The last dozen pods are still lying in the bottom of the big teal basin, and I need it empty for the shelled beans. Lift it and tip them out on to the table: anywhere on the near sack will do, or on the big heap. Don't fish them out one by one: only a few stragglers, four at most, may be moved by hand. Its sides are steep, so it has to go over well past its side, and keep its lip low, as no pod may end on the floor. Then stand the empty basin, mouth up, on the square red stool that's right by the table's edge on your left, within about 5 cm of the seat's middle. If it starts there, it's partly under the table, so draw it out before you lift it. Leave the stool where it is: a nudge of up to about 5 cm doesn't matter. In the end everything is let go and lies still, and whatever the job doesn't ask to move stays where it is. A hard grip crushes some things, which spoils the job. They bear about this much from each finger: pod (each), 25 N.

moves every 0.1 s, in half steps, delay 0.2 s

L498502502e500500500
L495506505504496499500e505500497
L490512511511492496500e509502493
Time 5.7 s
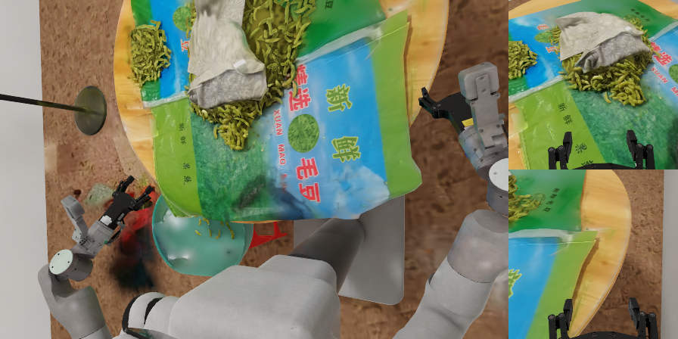C617 R520679290473557578595504530070e520670169 L334649235526559576595499468070e346614111

L484520512513486492500e513504492
L476526512516480488500e516504490
L468530511520474487500e520504487
L457536505523466483500e523504485
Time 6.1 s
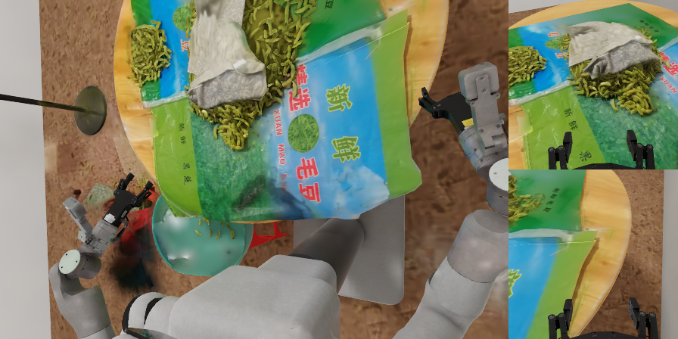C617 R520679290473557578595504530070e520670169 L331652238521549584597498477070e348615110

L448542496524458479500e527504486
L436550482522450479500e529504484
L427560462520442477500e531506485
L421574439518436475500e533506485
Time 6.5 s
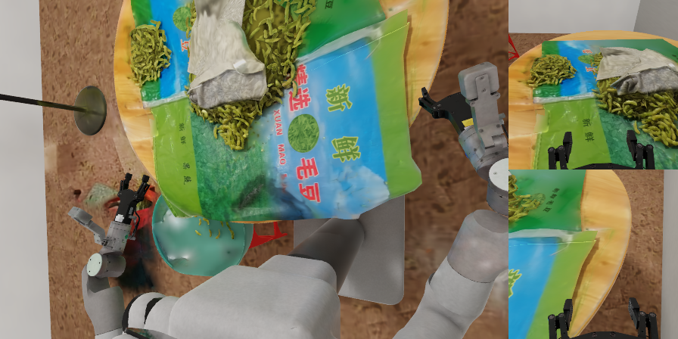C617 R520679290473557578595504530070e520670169 L319658239498531595599488506070e353616107

L419590410515428472500e535504485
L426604381511422471500e535504485
L443618353505420468500e537504486
L465630328499418467500e537502486
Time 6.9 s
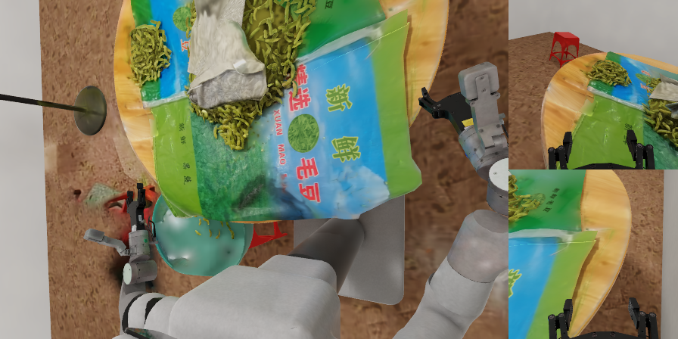C617 R520679290473557578595504530070e520670169 L300674221453523585579468552070e360617104

L492632308493418468500e536502488
L524630301489422470500e534502489
L552620300486426471500e532502491
L575606309486432471500e530500493
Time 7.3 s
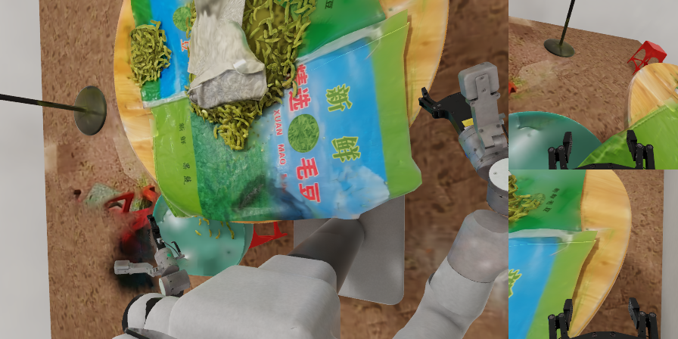C617 R520679290473557578595504530070e520670169 L296699182419539544526458587070e367617101

L589588326486440473500e528500492
L593568351485450477500e523500494
L586550380485460481500e519500497
L569534414488470488500e512502498
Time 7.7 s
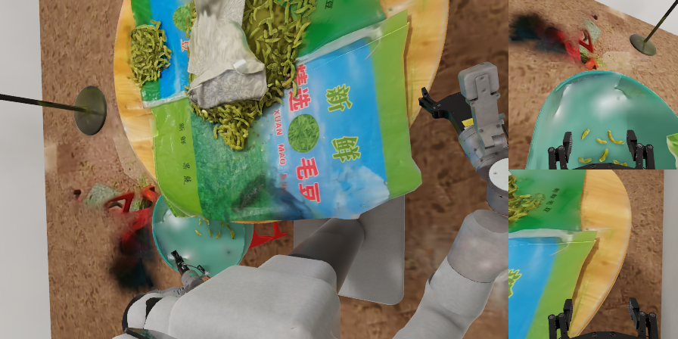C617 R520679290473557578595504530070e520670169 L312718146417556501478466591070e372617100

L542518450493482493500e508502499
L517508482499494496500e504500499
L503500496
hold
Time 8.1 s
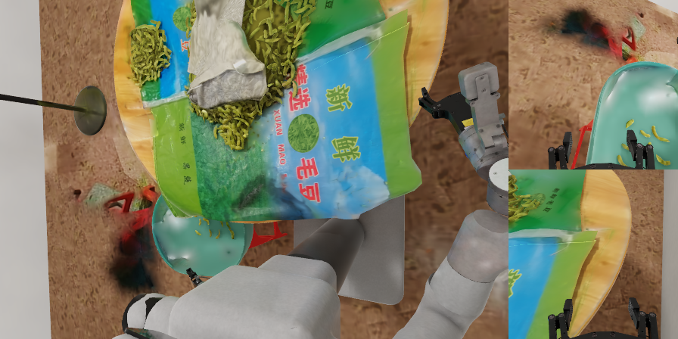C617 R520679290473557578595504530070e520670169 L321723134422561486463473589070e374618100

hold
hold
L498504500500502500500e502502500
L492514501499508496500e502500500
L482528501495514491500e500500500
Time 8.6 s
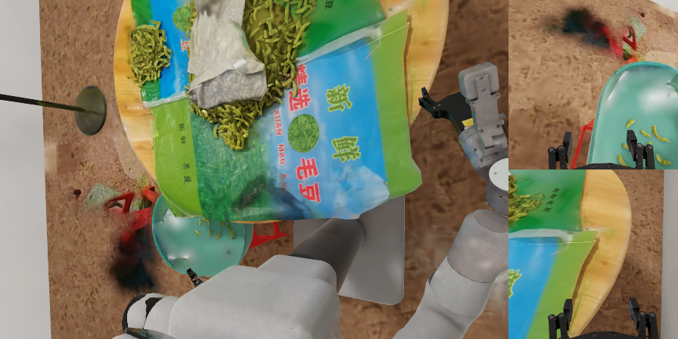C617 R520679290473557578595504530070e520670169 L321723134422561487464473589070e374617100

L474536500496518487500e498500500
L472544500497520483500e498498500
L470544497499520480500e498496500
L472542496503518478500e498496500
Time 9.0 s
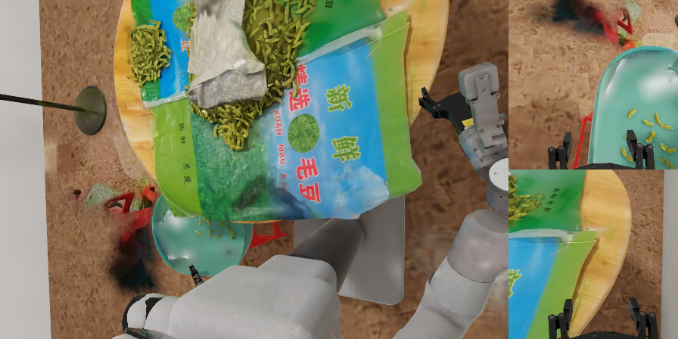C617 R520679290473557578595504530070e520670169 L317731135428569495473478594070e374617100

L475536494505516479500e498496500
L481530493507512479500e498498500
L483520495509508483500e498498500
L486512496508504489500e500498500
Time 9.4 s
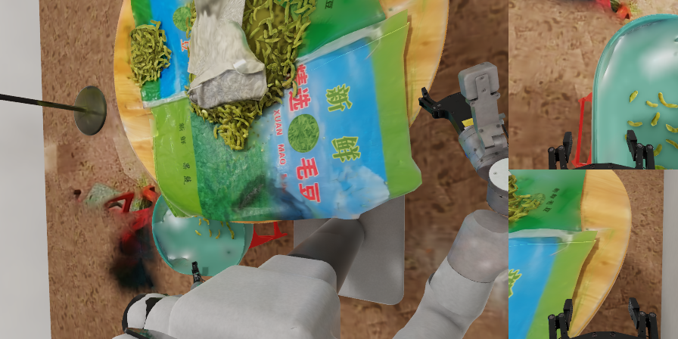C617 R520679290473557578595504530070e520670169 L314740136442581507481477596070e374617100

L490506496505502493500e500498500
L496502497e500498500
L496498497
hold
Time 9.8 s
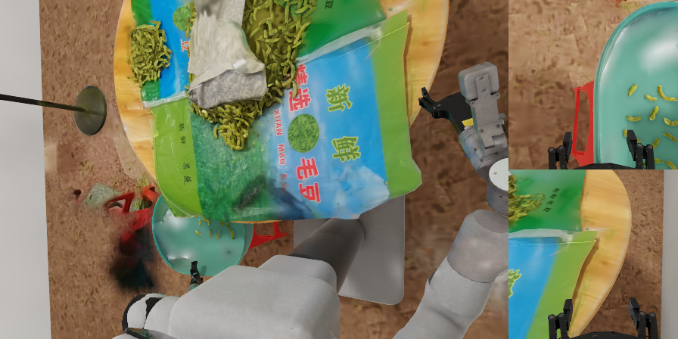C617 R520679290473557578595504530070e520670169 L312741135447584512482475595070e373616099

hold
hold
hold
L500500500500500500460
L500500500500500500460
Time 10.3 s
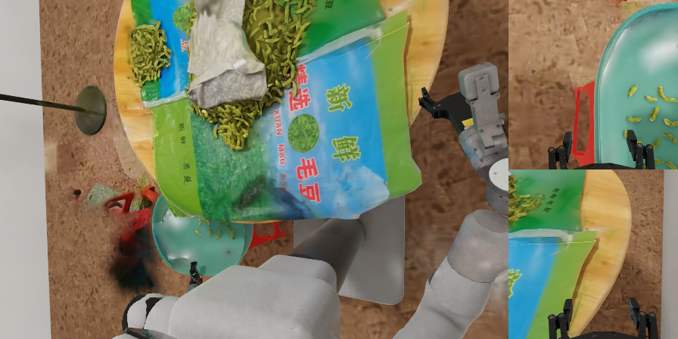C617 R520679290473557578595504530070e520670169 L312741135447584512481475595070e373616099

L500500500500500500460
L500500500500500500463
L500500500500500500474
L500500500500500500491
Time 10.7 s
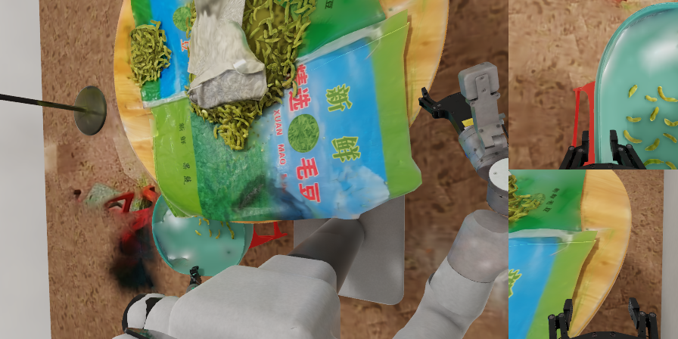C617 R520679290473557578595504530070e520670169 L312741135447584512481475595009e373616099

L500500500500500500494
L500500500500500500494
L500500500500500500494
L489496504500504502494
L479492507500506502494
L479492507
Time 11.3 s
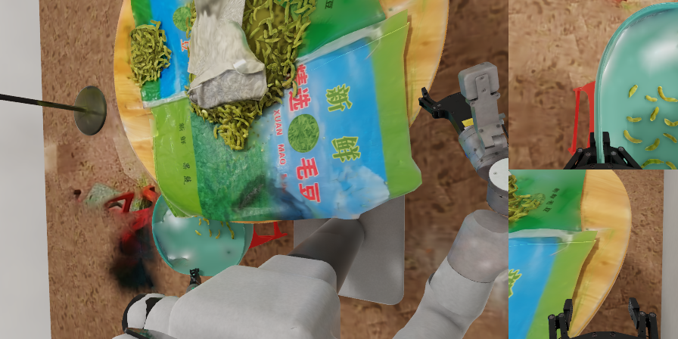C617 R520679290473557578595504530070e520670169 L311741135447584512482475595008e373616099

L476490508502506502494e514506498
L474488510502508502494e516508499
L470486511503506505494
L470486513503506505494
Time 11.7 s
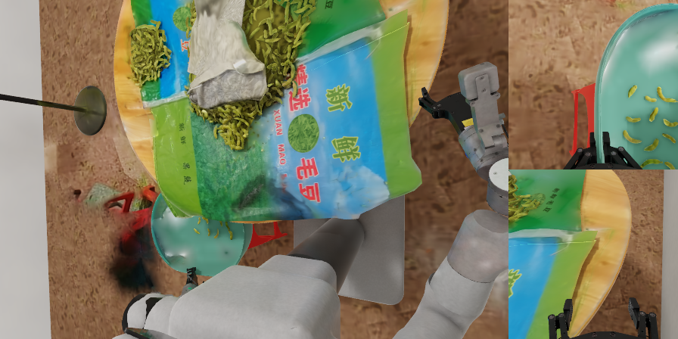C617 R520679290473557578595504530070e520670169 L307740136447584515487475596008e373616100

L478490511
L478488511500506502494e512510500
L476486510500508502494e516512499
L470484511504504503494
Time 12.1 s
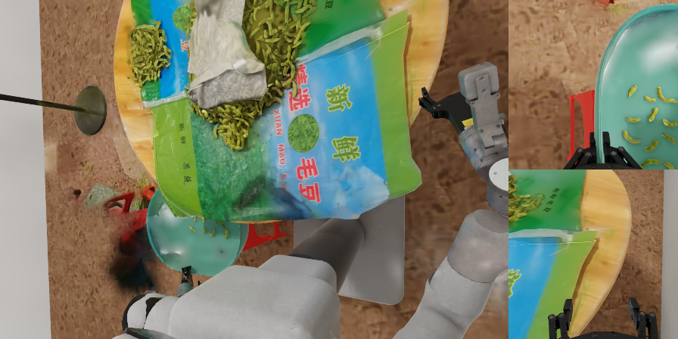C617 R520679290473557578595504530070e520670169 L303738138447583518492475596008e373617100

L470484513504506503494
L470484513502508502494
L470484511502508502494e508512501
L478488509e520520499
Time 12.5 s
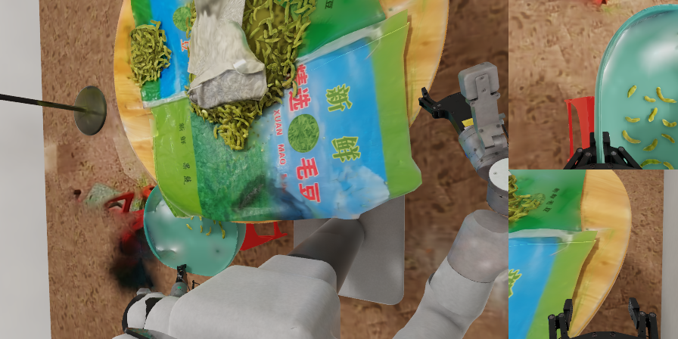C617 R520679290473557578595504530070e520670169 L298735140447583521497474596008e373617100

L450468518501510506494
L420446532499524508494
L403430537492530513494
L408432530485530516493e470496507
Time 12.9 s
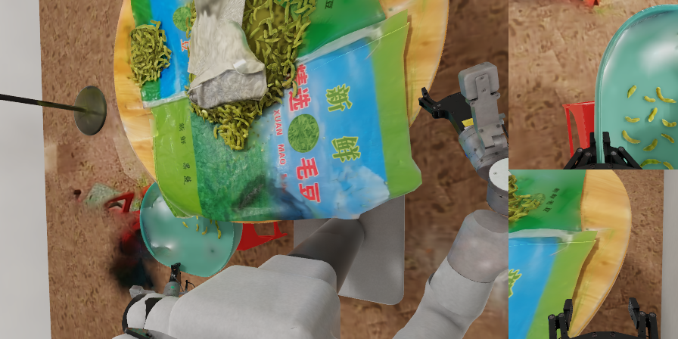C617 R520679290473557578595504530070e520670169 L289729144448581526507474596008e371618100

L419434527483528518493e485506506
L422432530485524518493
L430432531481526519493
L435434528479526519493e481494507
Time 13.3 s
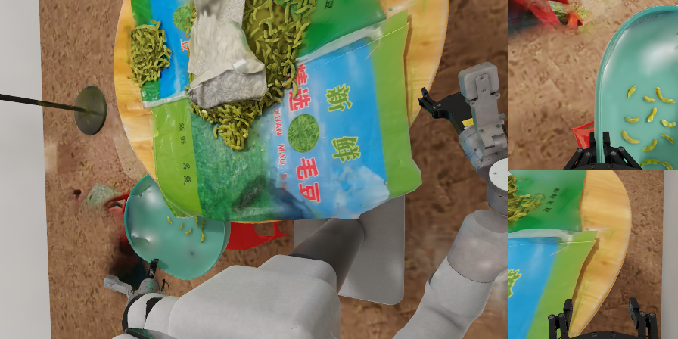C617 R520679290473557578595504530070e520670169 L272717149445579527529488595008e364615102

L441434525479524519493e491504505
L443432529482520521493
L448432532480520523493
L451432529478522521493
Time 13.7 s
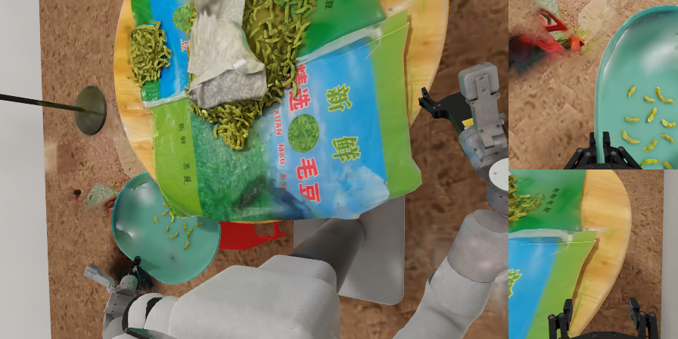C617 R520679290473557578595504530070e520670169 L260704153439575524546509588008e359612103

L453430529478522521493e489500504
L453430527476520523493e495510503
L454428531482518523493
L456426533480520523493
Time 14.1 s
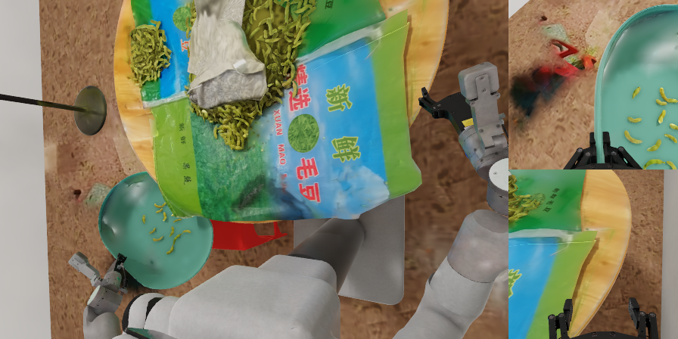C617 R520679290473557578595504530070e520670169 L251691158431570521556532577008e355609105

L456422532476518523493e485492508
L457418530476518524493e489504506
L456406537482518523494
L455398539483518520494
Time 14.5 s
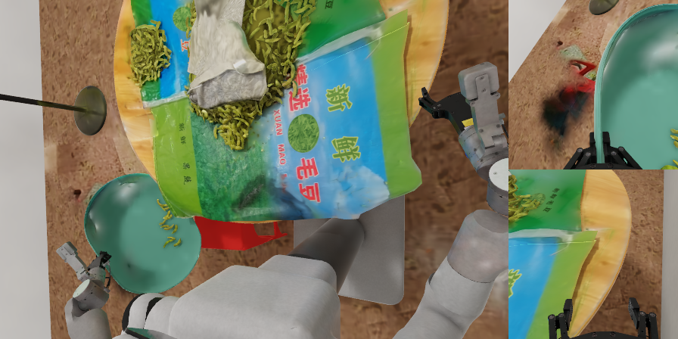C617 R520679290473557578595504530070e520670169 L243676163423561519558554561008e352607106

L457392540486514514494e480504511
L459390538492510509494e477506515
L463386541502506500494
L467384539507504493494
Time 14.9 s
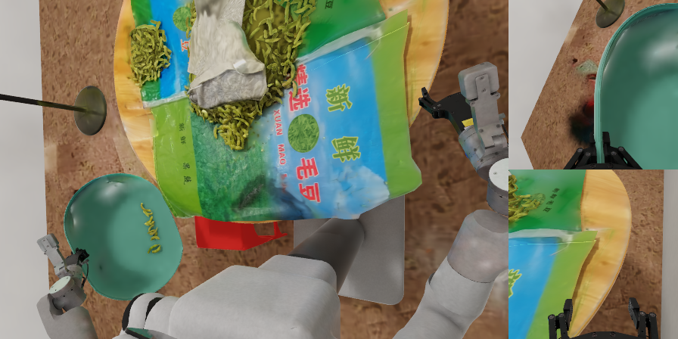C617 R520679290473557578595504530070e520670169 L235657170421557521560564548008e348606109

L472382538512502490494e456500532
L474380538516498486494
L480398537516498486494
L483416532514500490494
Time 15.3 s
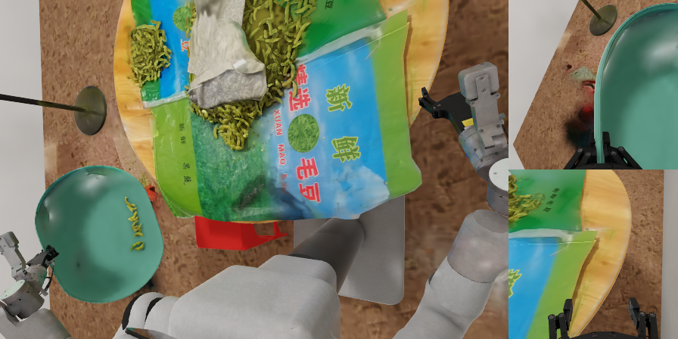C617 R520679290473557578595504530070e520670169 L231635178428564526567554552008e341605114

L490456515509498495494
L493482505
L498496500
L498496500
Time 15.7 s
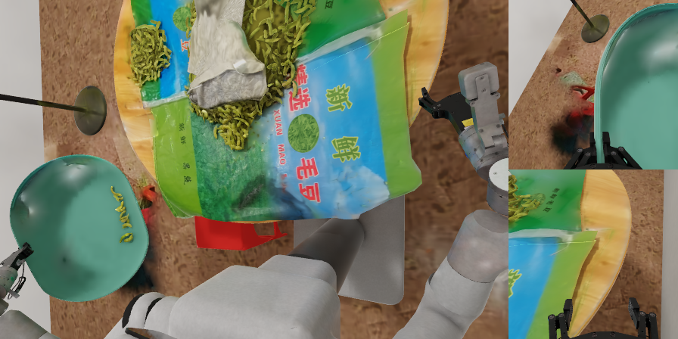C617 R520679290473557578595504530070e520670169 L229626182431566529569547555008e335605119

L498494500
L498494500
L498496500
hold
hold
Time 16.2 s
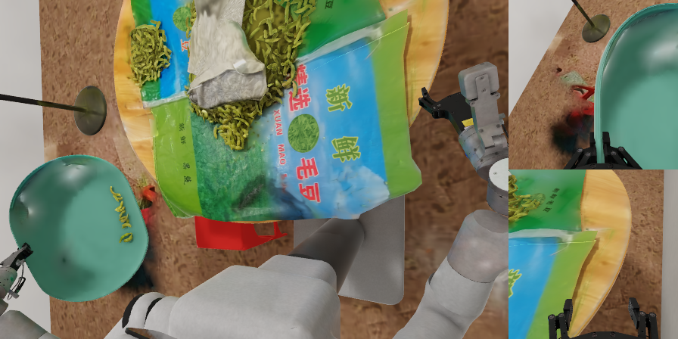C617 R520679290473557578595504530070e520670169 L229625182431566529569547555008e335605119

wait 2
L502496511500504502494e500500500
L508490540501514504494e497502504
L521482582503528509494e493504507
L539472622504542513494e490506513
L559464649505552517494e488508514
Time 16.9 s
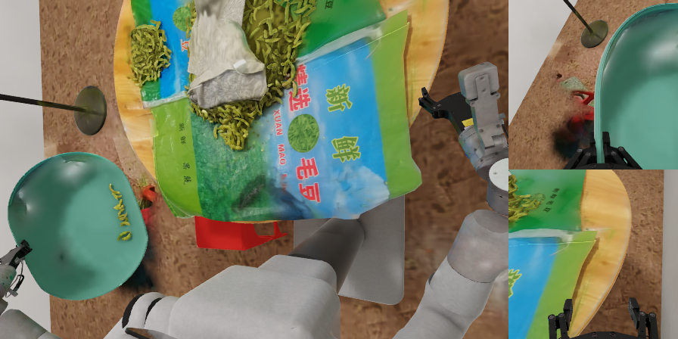C617 R520679290473557578595504530070e520670169 L230623190432563537572550549008e335605120

L585458667507562521494e485508518
L613454678506570523494e483510520
L642454677506574525494e480510523
L667452669506578527494e480510525
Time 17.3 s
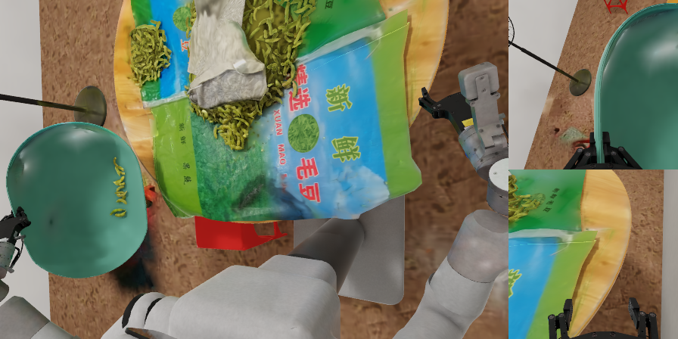C617 R520679290473557578595504530070e520670169 L247614223446551567578560517008e332607124

L689456648505580529494e479508527
L703460624505580531494e481508527
L710468594505578531494e481508527
L706474567505574531494e484506526
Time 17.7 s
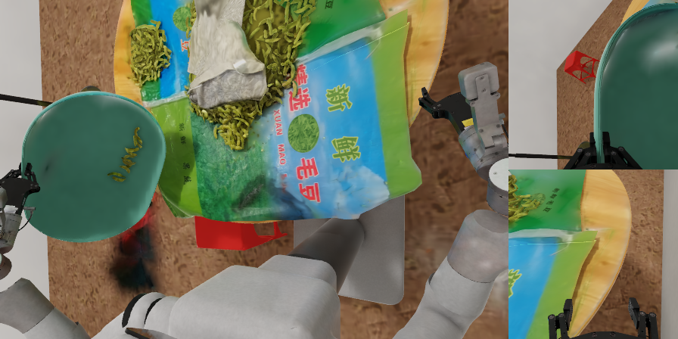C617 R520679290473557578595504530070e520670169 L285604254483540590561576478008e328608129

L692484541505570531494e486506524
L673490520505562529494e486506522
L649496506506552525494e489504518
L620502497505544521494e492502515
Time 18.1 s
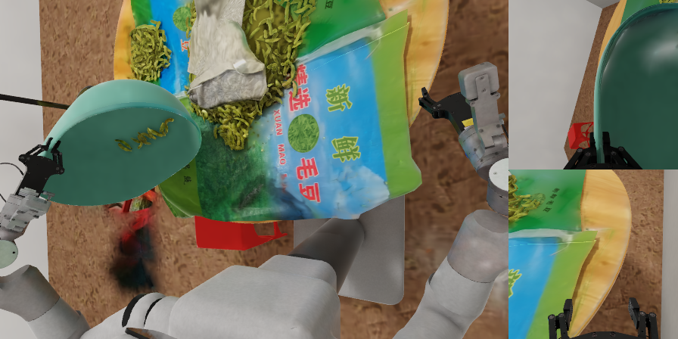C617 R520679290473557578595504530070e520670169 L325601263522537590524587458008e325609134

L584504491502532514494e494502513
L548502493501518508494e497502508
L519500497502506502494e500502502
L504500501
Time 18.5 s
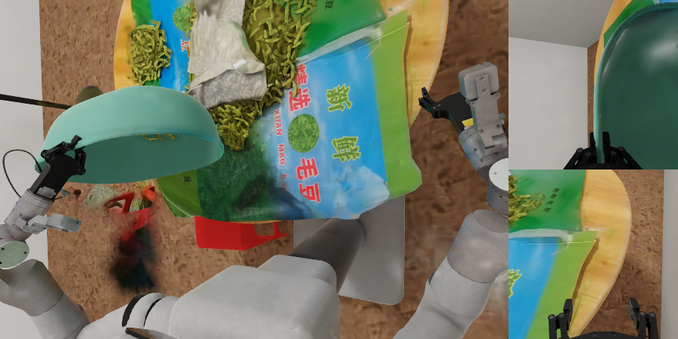C617 R520679290473557578595504530070e520670169 L344601262539539584503590456008e323610136

hold
hold
hold
hold
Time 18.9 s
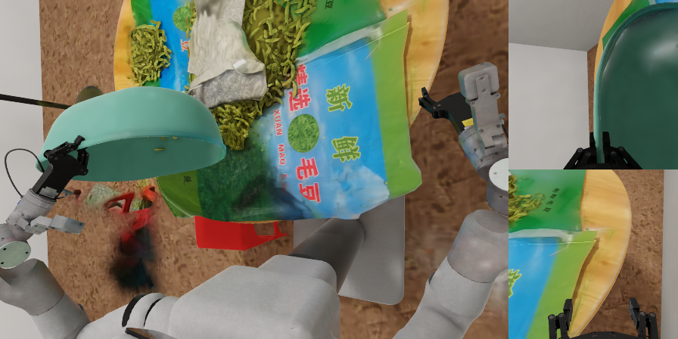C617 R520679290473557578595504530070e520670169 L345601262539539583503590457008e323610137

hold
hold
hold
hold
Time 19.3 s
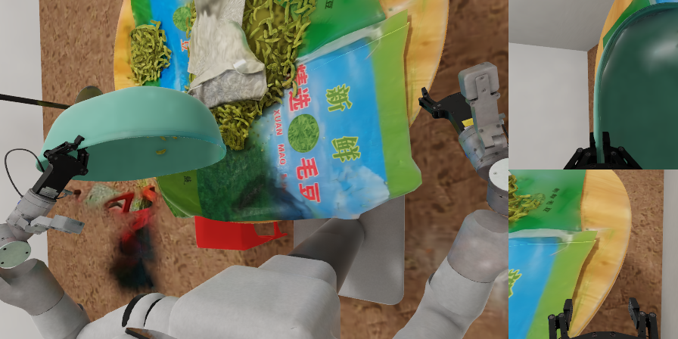C617 R520679290473557578595504530070e520670169 L345601262539539584503590457008e323610137

hold
hold
hold
L506500491508506501494
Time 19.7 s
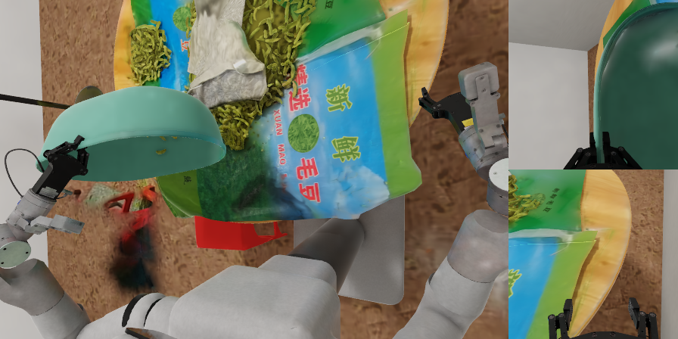C617 R520679290473557578595504530070e520670169 L345601262539539584503590457008e324610136

L509500483516512501494
L506506477518514499494
L506508475521514497494e519554485
L504508476518512499494e516558490
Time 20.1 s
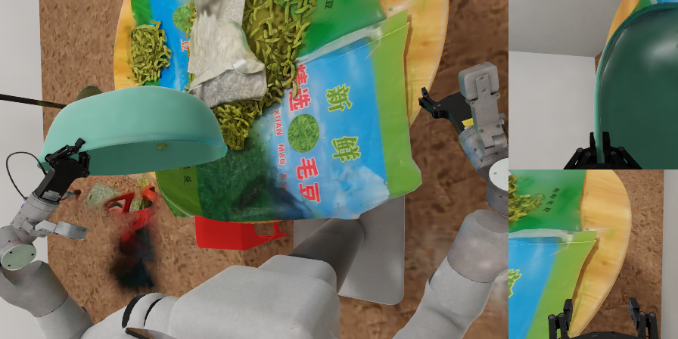C617 R520679290473557578595504530070e520670169 L346601260545530584500594466008e326613133

L508500475521512497494
L506502475519514497494
L504510472517514497494
L501506482512508498494
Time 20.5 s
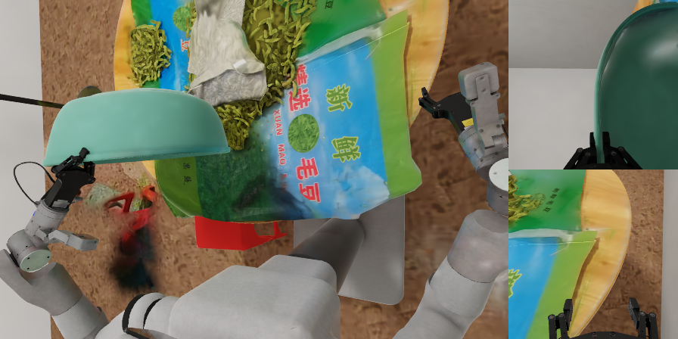C617 R520679290473557578595504530070e520670169 L348602254554518582498598479008e329621130

L499506482513506496494
L502506476517508497494
L502506478515506496493
L502506478517506495493
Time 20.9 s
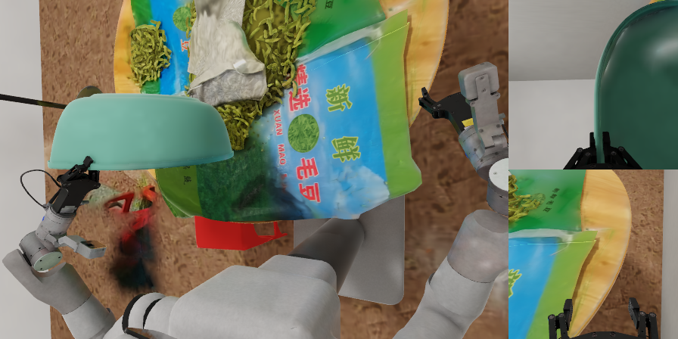C617 R520679290473557578595504530070e520670169 L348604250559508580499600490008e332626128

L504506476519506493493
L502504476517504493493
L503502478517502495493
L503502480517502495493e531556507
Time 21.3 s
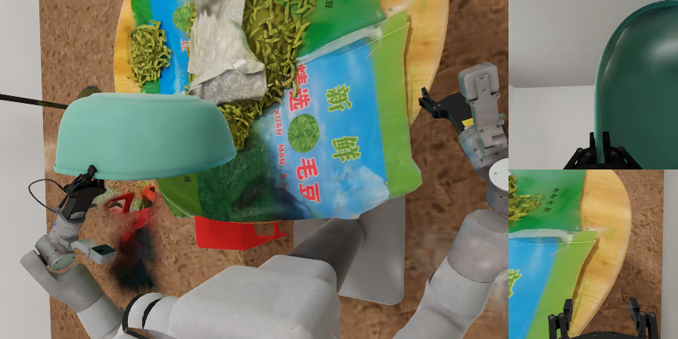C617 R520679290473557578595504530070e520670169 L349605245562497578502600502008e337634127

L505500481519502493493e533558509
L507494483519500493493
L507494483517498495493
L507494483517498497493
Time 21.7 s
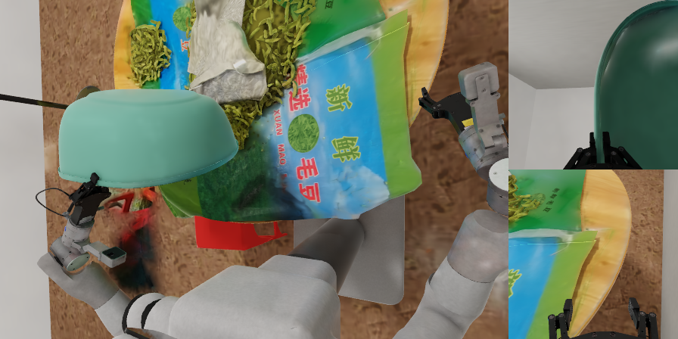C617 R520679290473557578595504530070e520670169 L349606241562485577506599515008e343643127

L505492485517498495493
L504490486517498497493
L504490488514498498493
L501490492511498498493
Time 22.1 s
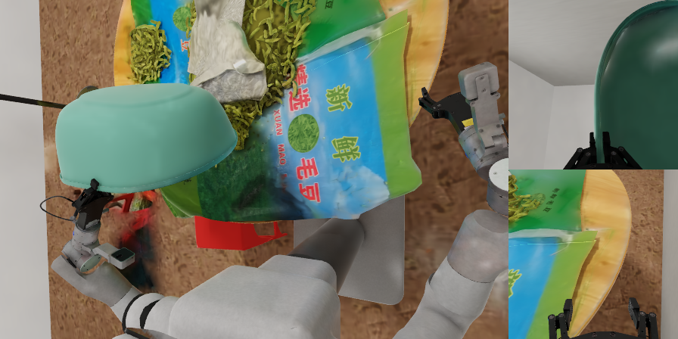C617 R520679290473557578595504530070e520670169 L350605239560475576508596526008e350651129

L503490494509500497493
L503492494506500499493
L503494496e510516512
L500494498e505510509
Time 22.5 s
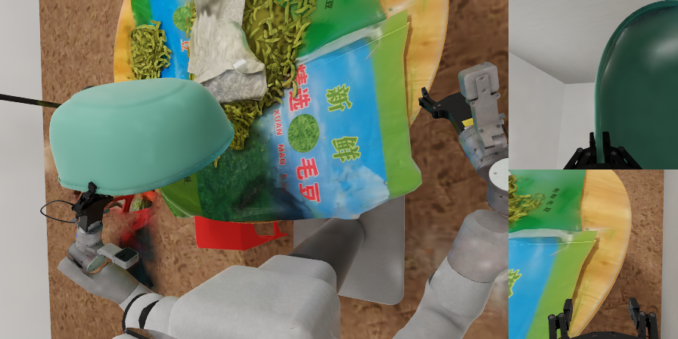C617 R520679290473557578595504530070e520670169 L349604237558469575509595531008e353655131

L498490498
L490484498498498502493
L482476499494498501493
L473470504485496504493
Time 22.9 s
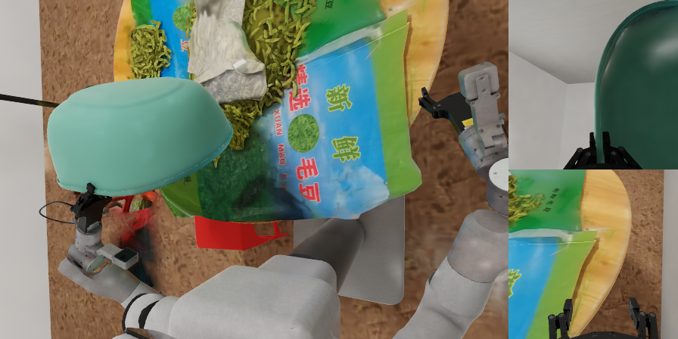C617 R520679290473557578595504530070e520670169 L348602237558469576509595531008e352654131

L466468509479492505493
L463466514473488504493
L461466518467486501493
L462466520468484499493
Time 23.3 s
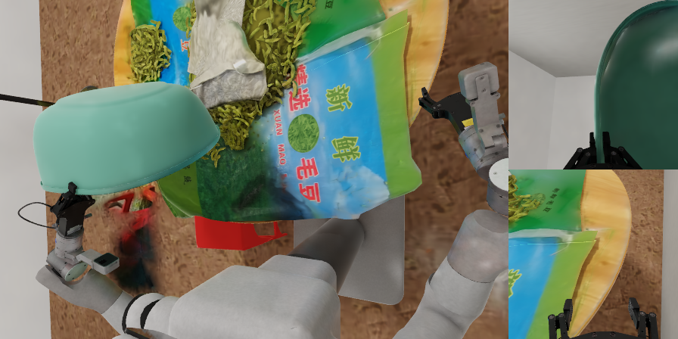C617 R520679290473557578595504530070e520670169 L341595239553480583507598519008e344643126

L464468521470480499493
L467470519472478498493
L471470520474478498493
L472472522476476498493
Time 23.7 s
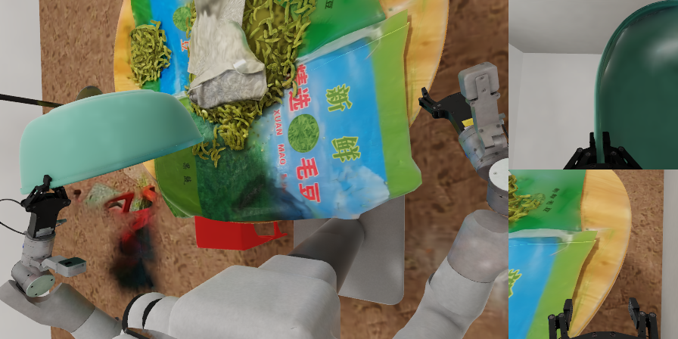C617 R520679290473557578595504530070e520670169 L332588243539498592509600498008e338628123

L474470522476474498493
L490482513486486500493e481486515
L503494505e490504513
hold
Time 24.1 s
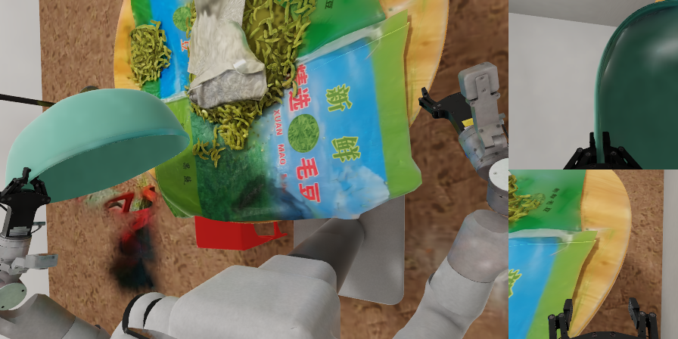C617 R520679290473557578595504530070e520670169 L327583246524512596513598484008e335621123

hold
hold
L494500499500498502493e500502500
L471504491501490504493e507512497
L441508478501478504493e515524492
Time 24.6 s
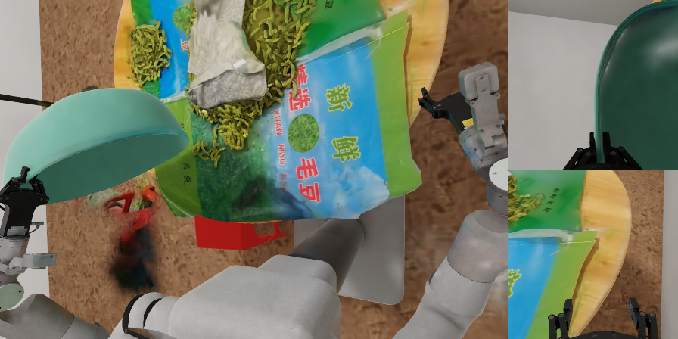C617 R520679290473557578595504530070e520670169 L326583247523512596512598485008e335623124

L411514463501466504493e524536488
L389520450503458507493e532548489
L371526433503450505493e540560490
L360536413504444501493e545568495
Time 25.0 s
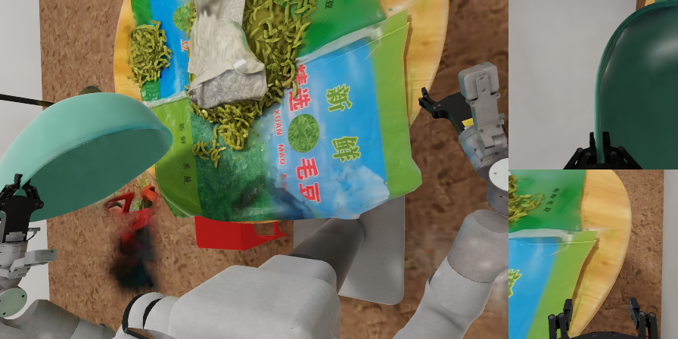C617 R520679290473557578595504530070e520670169 L309586240500512599510599488008e339629122

L357548396505440497493e553574500
L359562380503438492493e557578509
L371576370504436490493e560580518
L386590364504438486493e563580526
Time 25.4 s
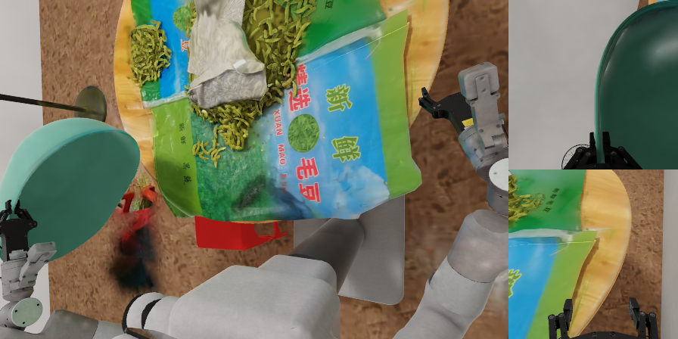C617 R520679290473557578595504530070e520670169 L278596219457512590514599494008e349643123

L408604366503442482493e563576534
L429612371503444480493e562568540
L452616385503450480493e560562542
L471612404501458480493e554552543
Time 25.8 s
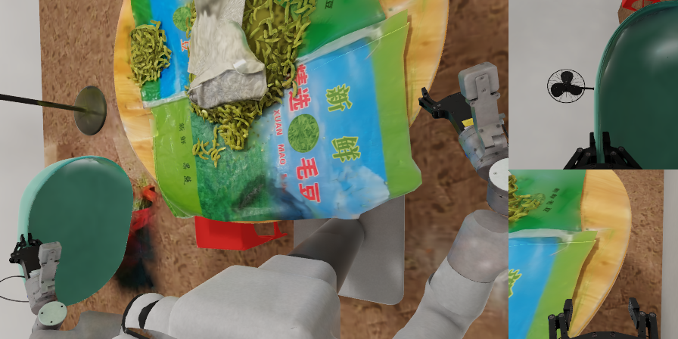C617 R520679290473557578595504530070e520670169 L256617190423518561526597504008e361657128

L484602421501464480493e546542542
L495584441503472484493e539532537
L502562462502480490493e530522527
L503536480499490494493e518512517
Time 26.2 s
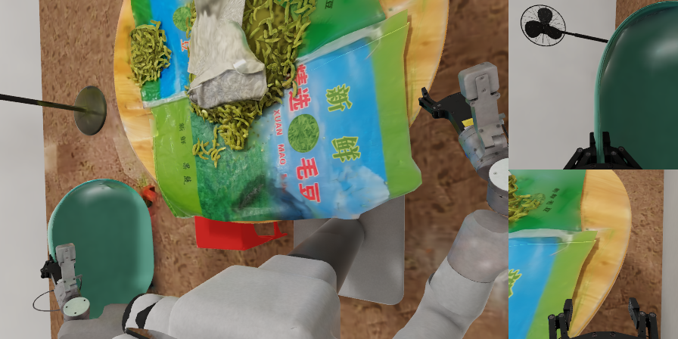C617 R520679290473557578595504530070e520670169 L251639171412529538536592513008e370666136

L503510496e505504507
hold
hold
hold
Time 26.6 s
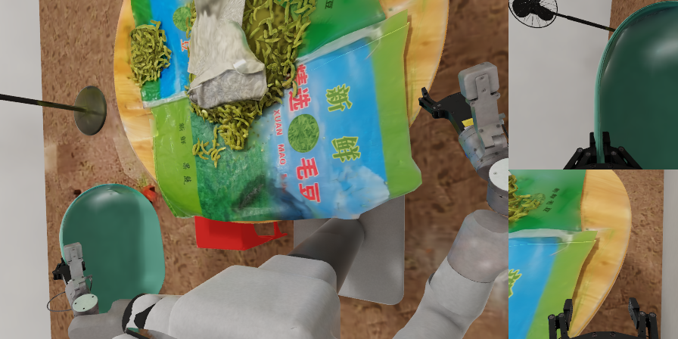C617 R520679290473557578595504530070e520670169 L251644169411531534538591515008e373669139

hold
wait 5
L497516493505496495494e502500500
L492558476514490478493e500500498
L489614456527480458493e501498494
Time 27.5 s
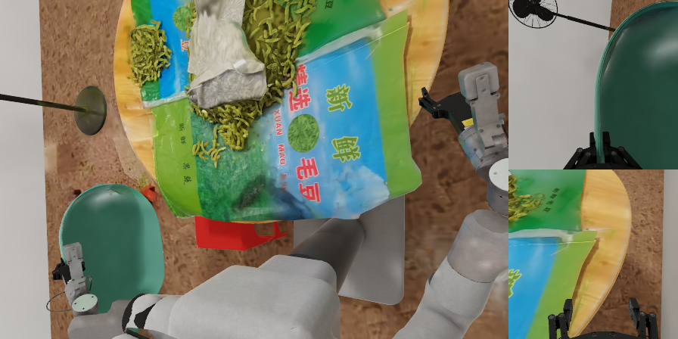C617 R520679290473557578595504530070e520670169 L251644168411532534539591516008e373669138

L495658441536472441494e501496492
L514686439541468432494e501496492
L535692445542464428494e502496490
L554682456542464428494e502496490
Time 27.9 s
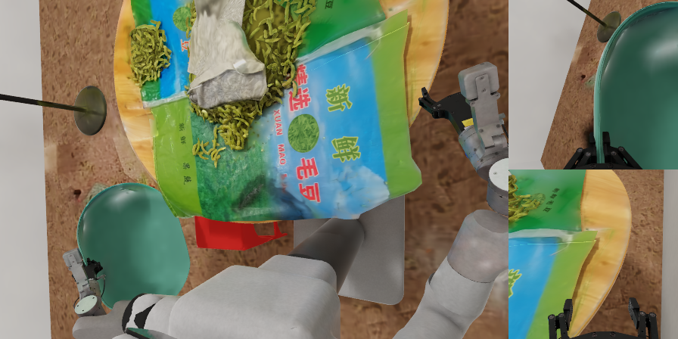C617 R520679290473557578595504530070e520670169 L250673158423556529563563546008e373668137

L562656467537466435494e499496492
L556618479529472448494e501496494
L540570490519484469494e501498494
L518528499508494487494e500498498
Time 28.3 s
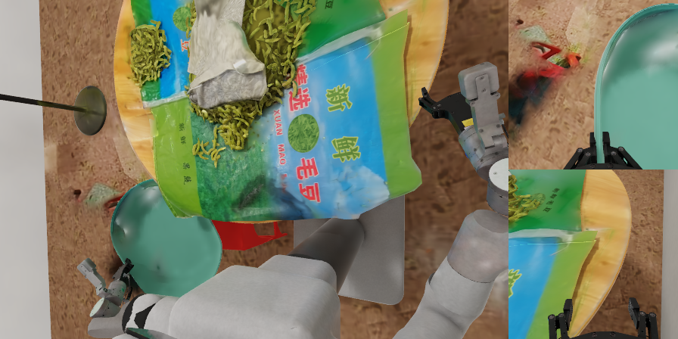C617 R520679290473557578595504530070e520670169 L261704151447579532567516573008e373667136

L508510501
L506506501
L506506503
L506506503
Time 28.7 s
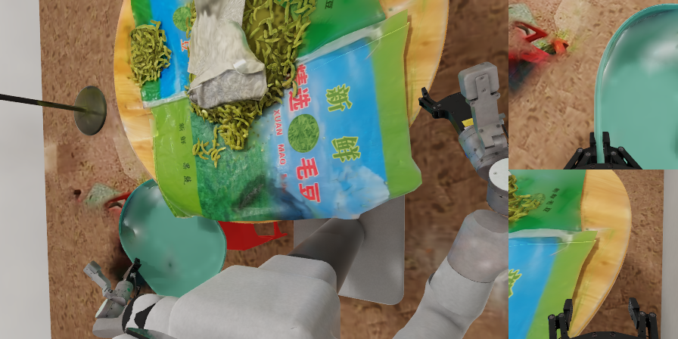C617 R520679290473557578595504530070e520670169 L263707150450580533565511575008e373667136

L504506501
L502504500
hold
hold
hold
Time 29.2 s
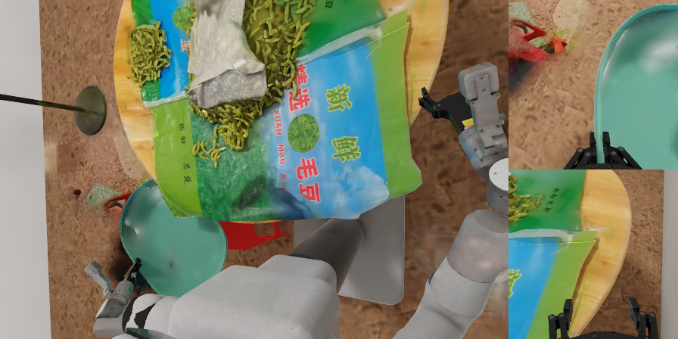C617 R520679290473557578595504530070e520670169 L264707150450580533565510575008e373667135

L502510502503500496494e498500500
L510538504506500489494e494498499
L517570505511502482494e488496496
L526596504514500476494e485494495
L535608499515498472494e483492495
L543606497515496472494e482492497
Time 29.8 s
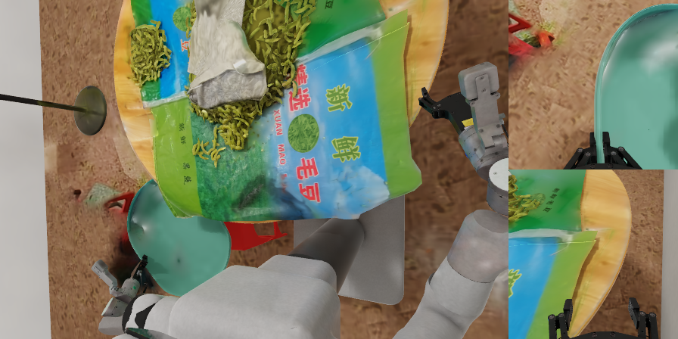C617 R520679290473557578595504530070e520670169 L267720152460583540566496575008e371666135

L544592493514494476494e484494497
L538570492511496482494e486494498
L523544494506498487494e488496498
L509518497e494498499
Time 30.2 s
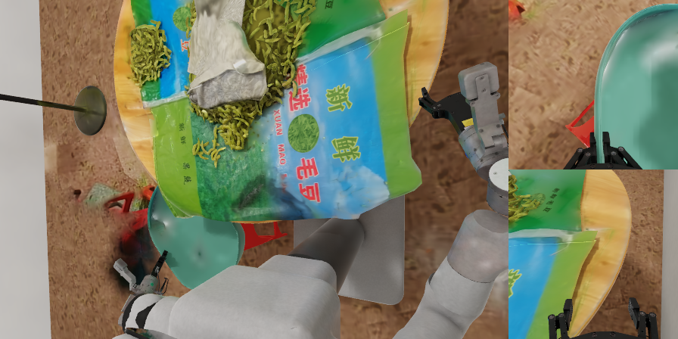C617 R520679290473557578595504530070e520670169 L276739151473584548561477576008e368665135

hold
hold
hold
hold
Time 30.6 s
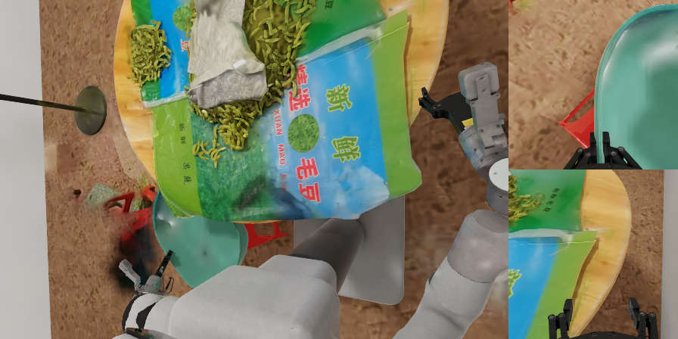C617 R520679290473557578595504530070e520670169 L276741151475584548560474575008e367665134

L502502498498500500539
L502502498498500500539
L500500498500500500530
L498500500500500500510
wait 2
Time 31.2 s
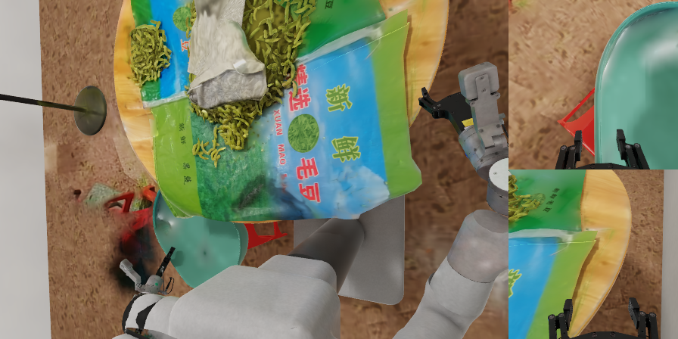C617 R520679290473557578595504530070e520670169 L277741151476584548560474576045e367665134

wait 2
L504478490
L507458481
L511438469
L514424464498502500500e522462439
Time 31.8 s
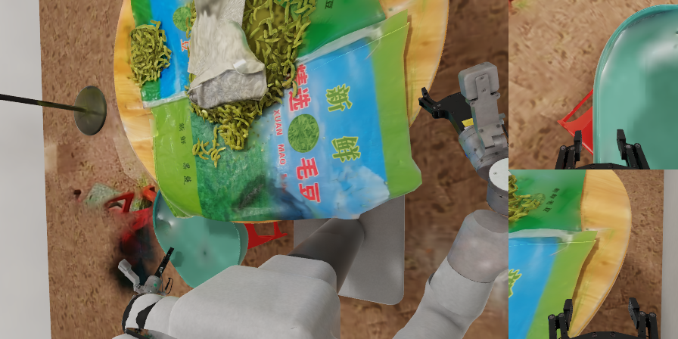C617 R520679290473557578595504530070e520670169 L277737150476584548561474575045e368663131

L512432465e516456436
L514450462494504497500
L509476479
L501492492
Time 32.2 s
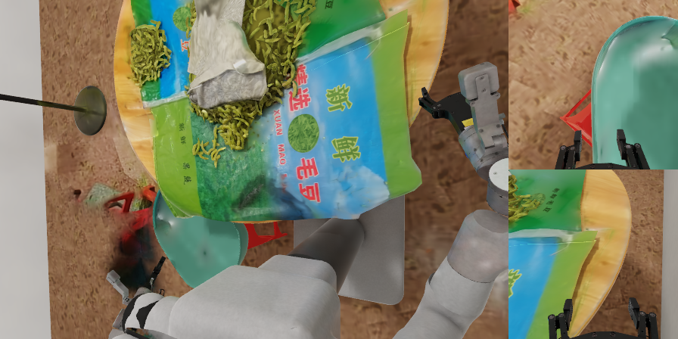C617 R520679290473557578595504530070e520670169 L280723144477584549562474574045e371658124

hold
hold
hold
hold
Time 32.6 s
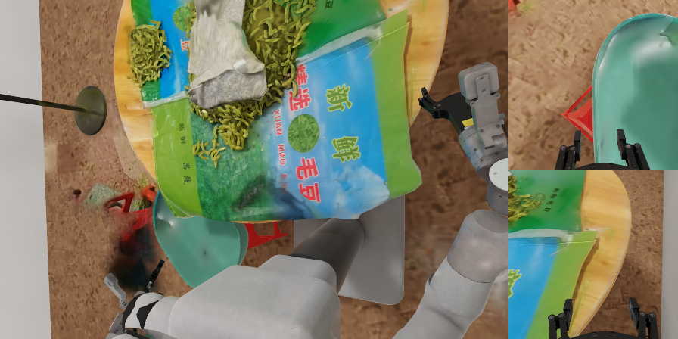C617 R520679290473557578595504530070e520670169 L280722143477585548562474574045e372657122

hold
hold
hold
hold
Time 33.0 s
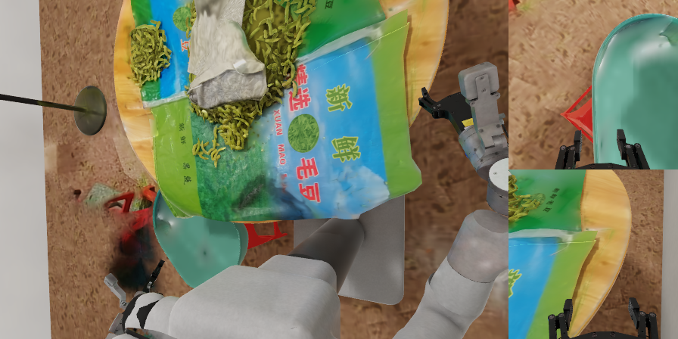C617 R520679290473557578595504530070e520670169 L280722143477585548562474574045e372657122

hold
hold
hold
hold
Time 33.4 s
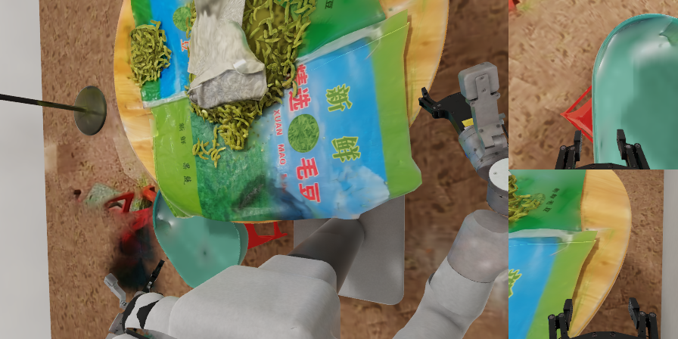C617 R520679290473557578595504530070e520670169 L280722143477585548562474574045e372657122

done
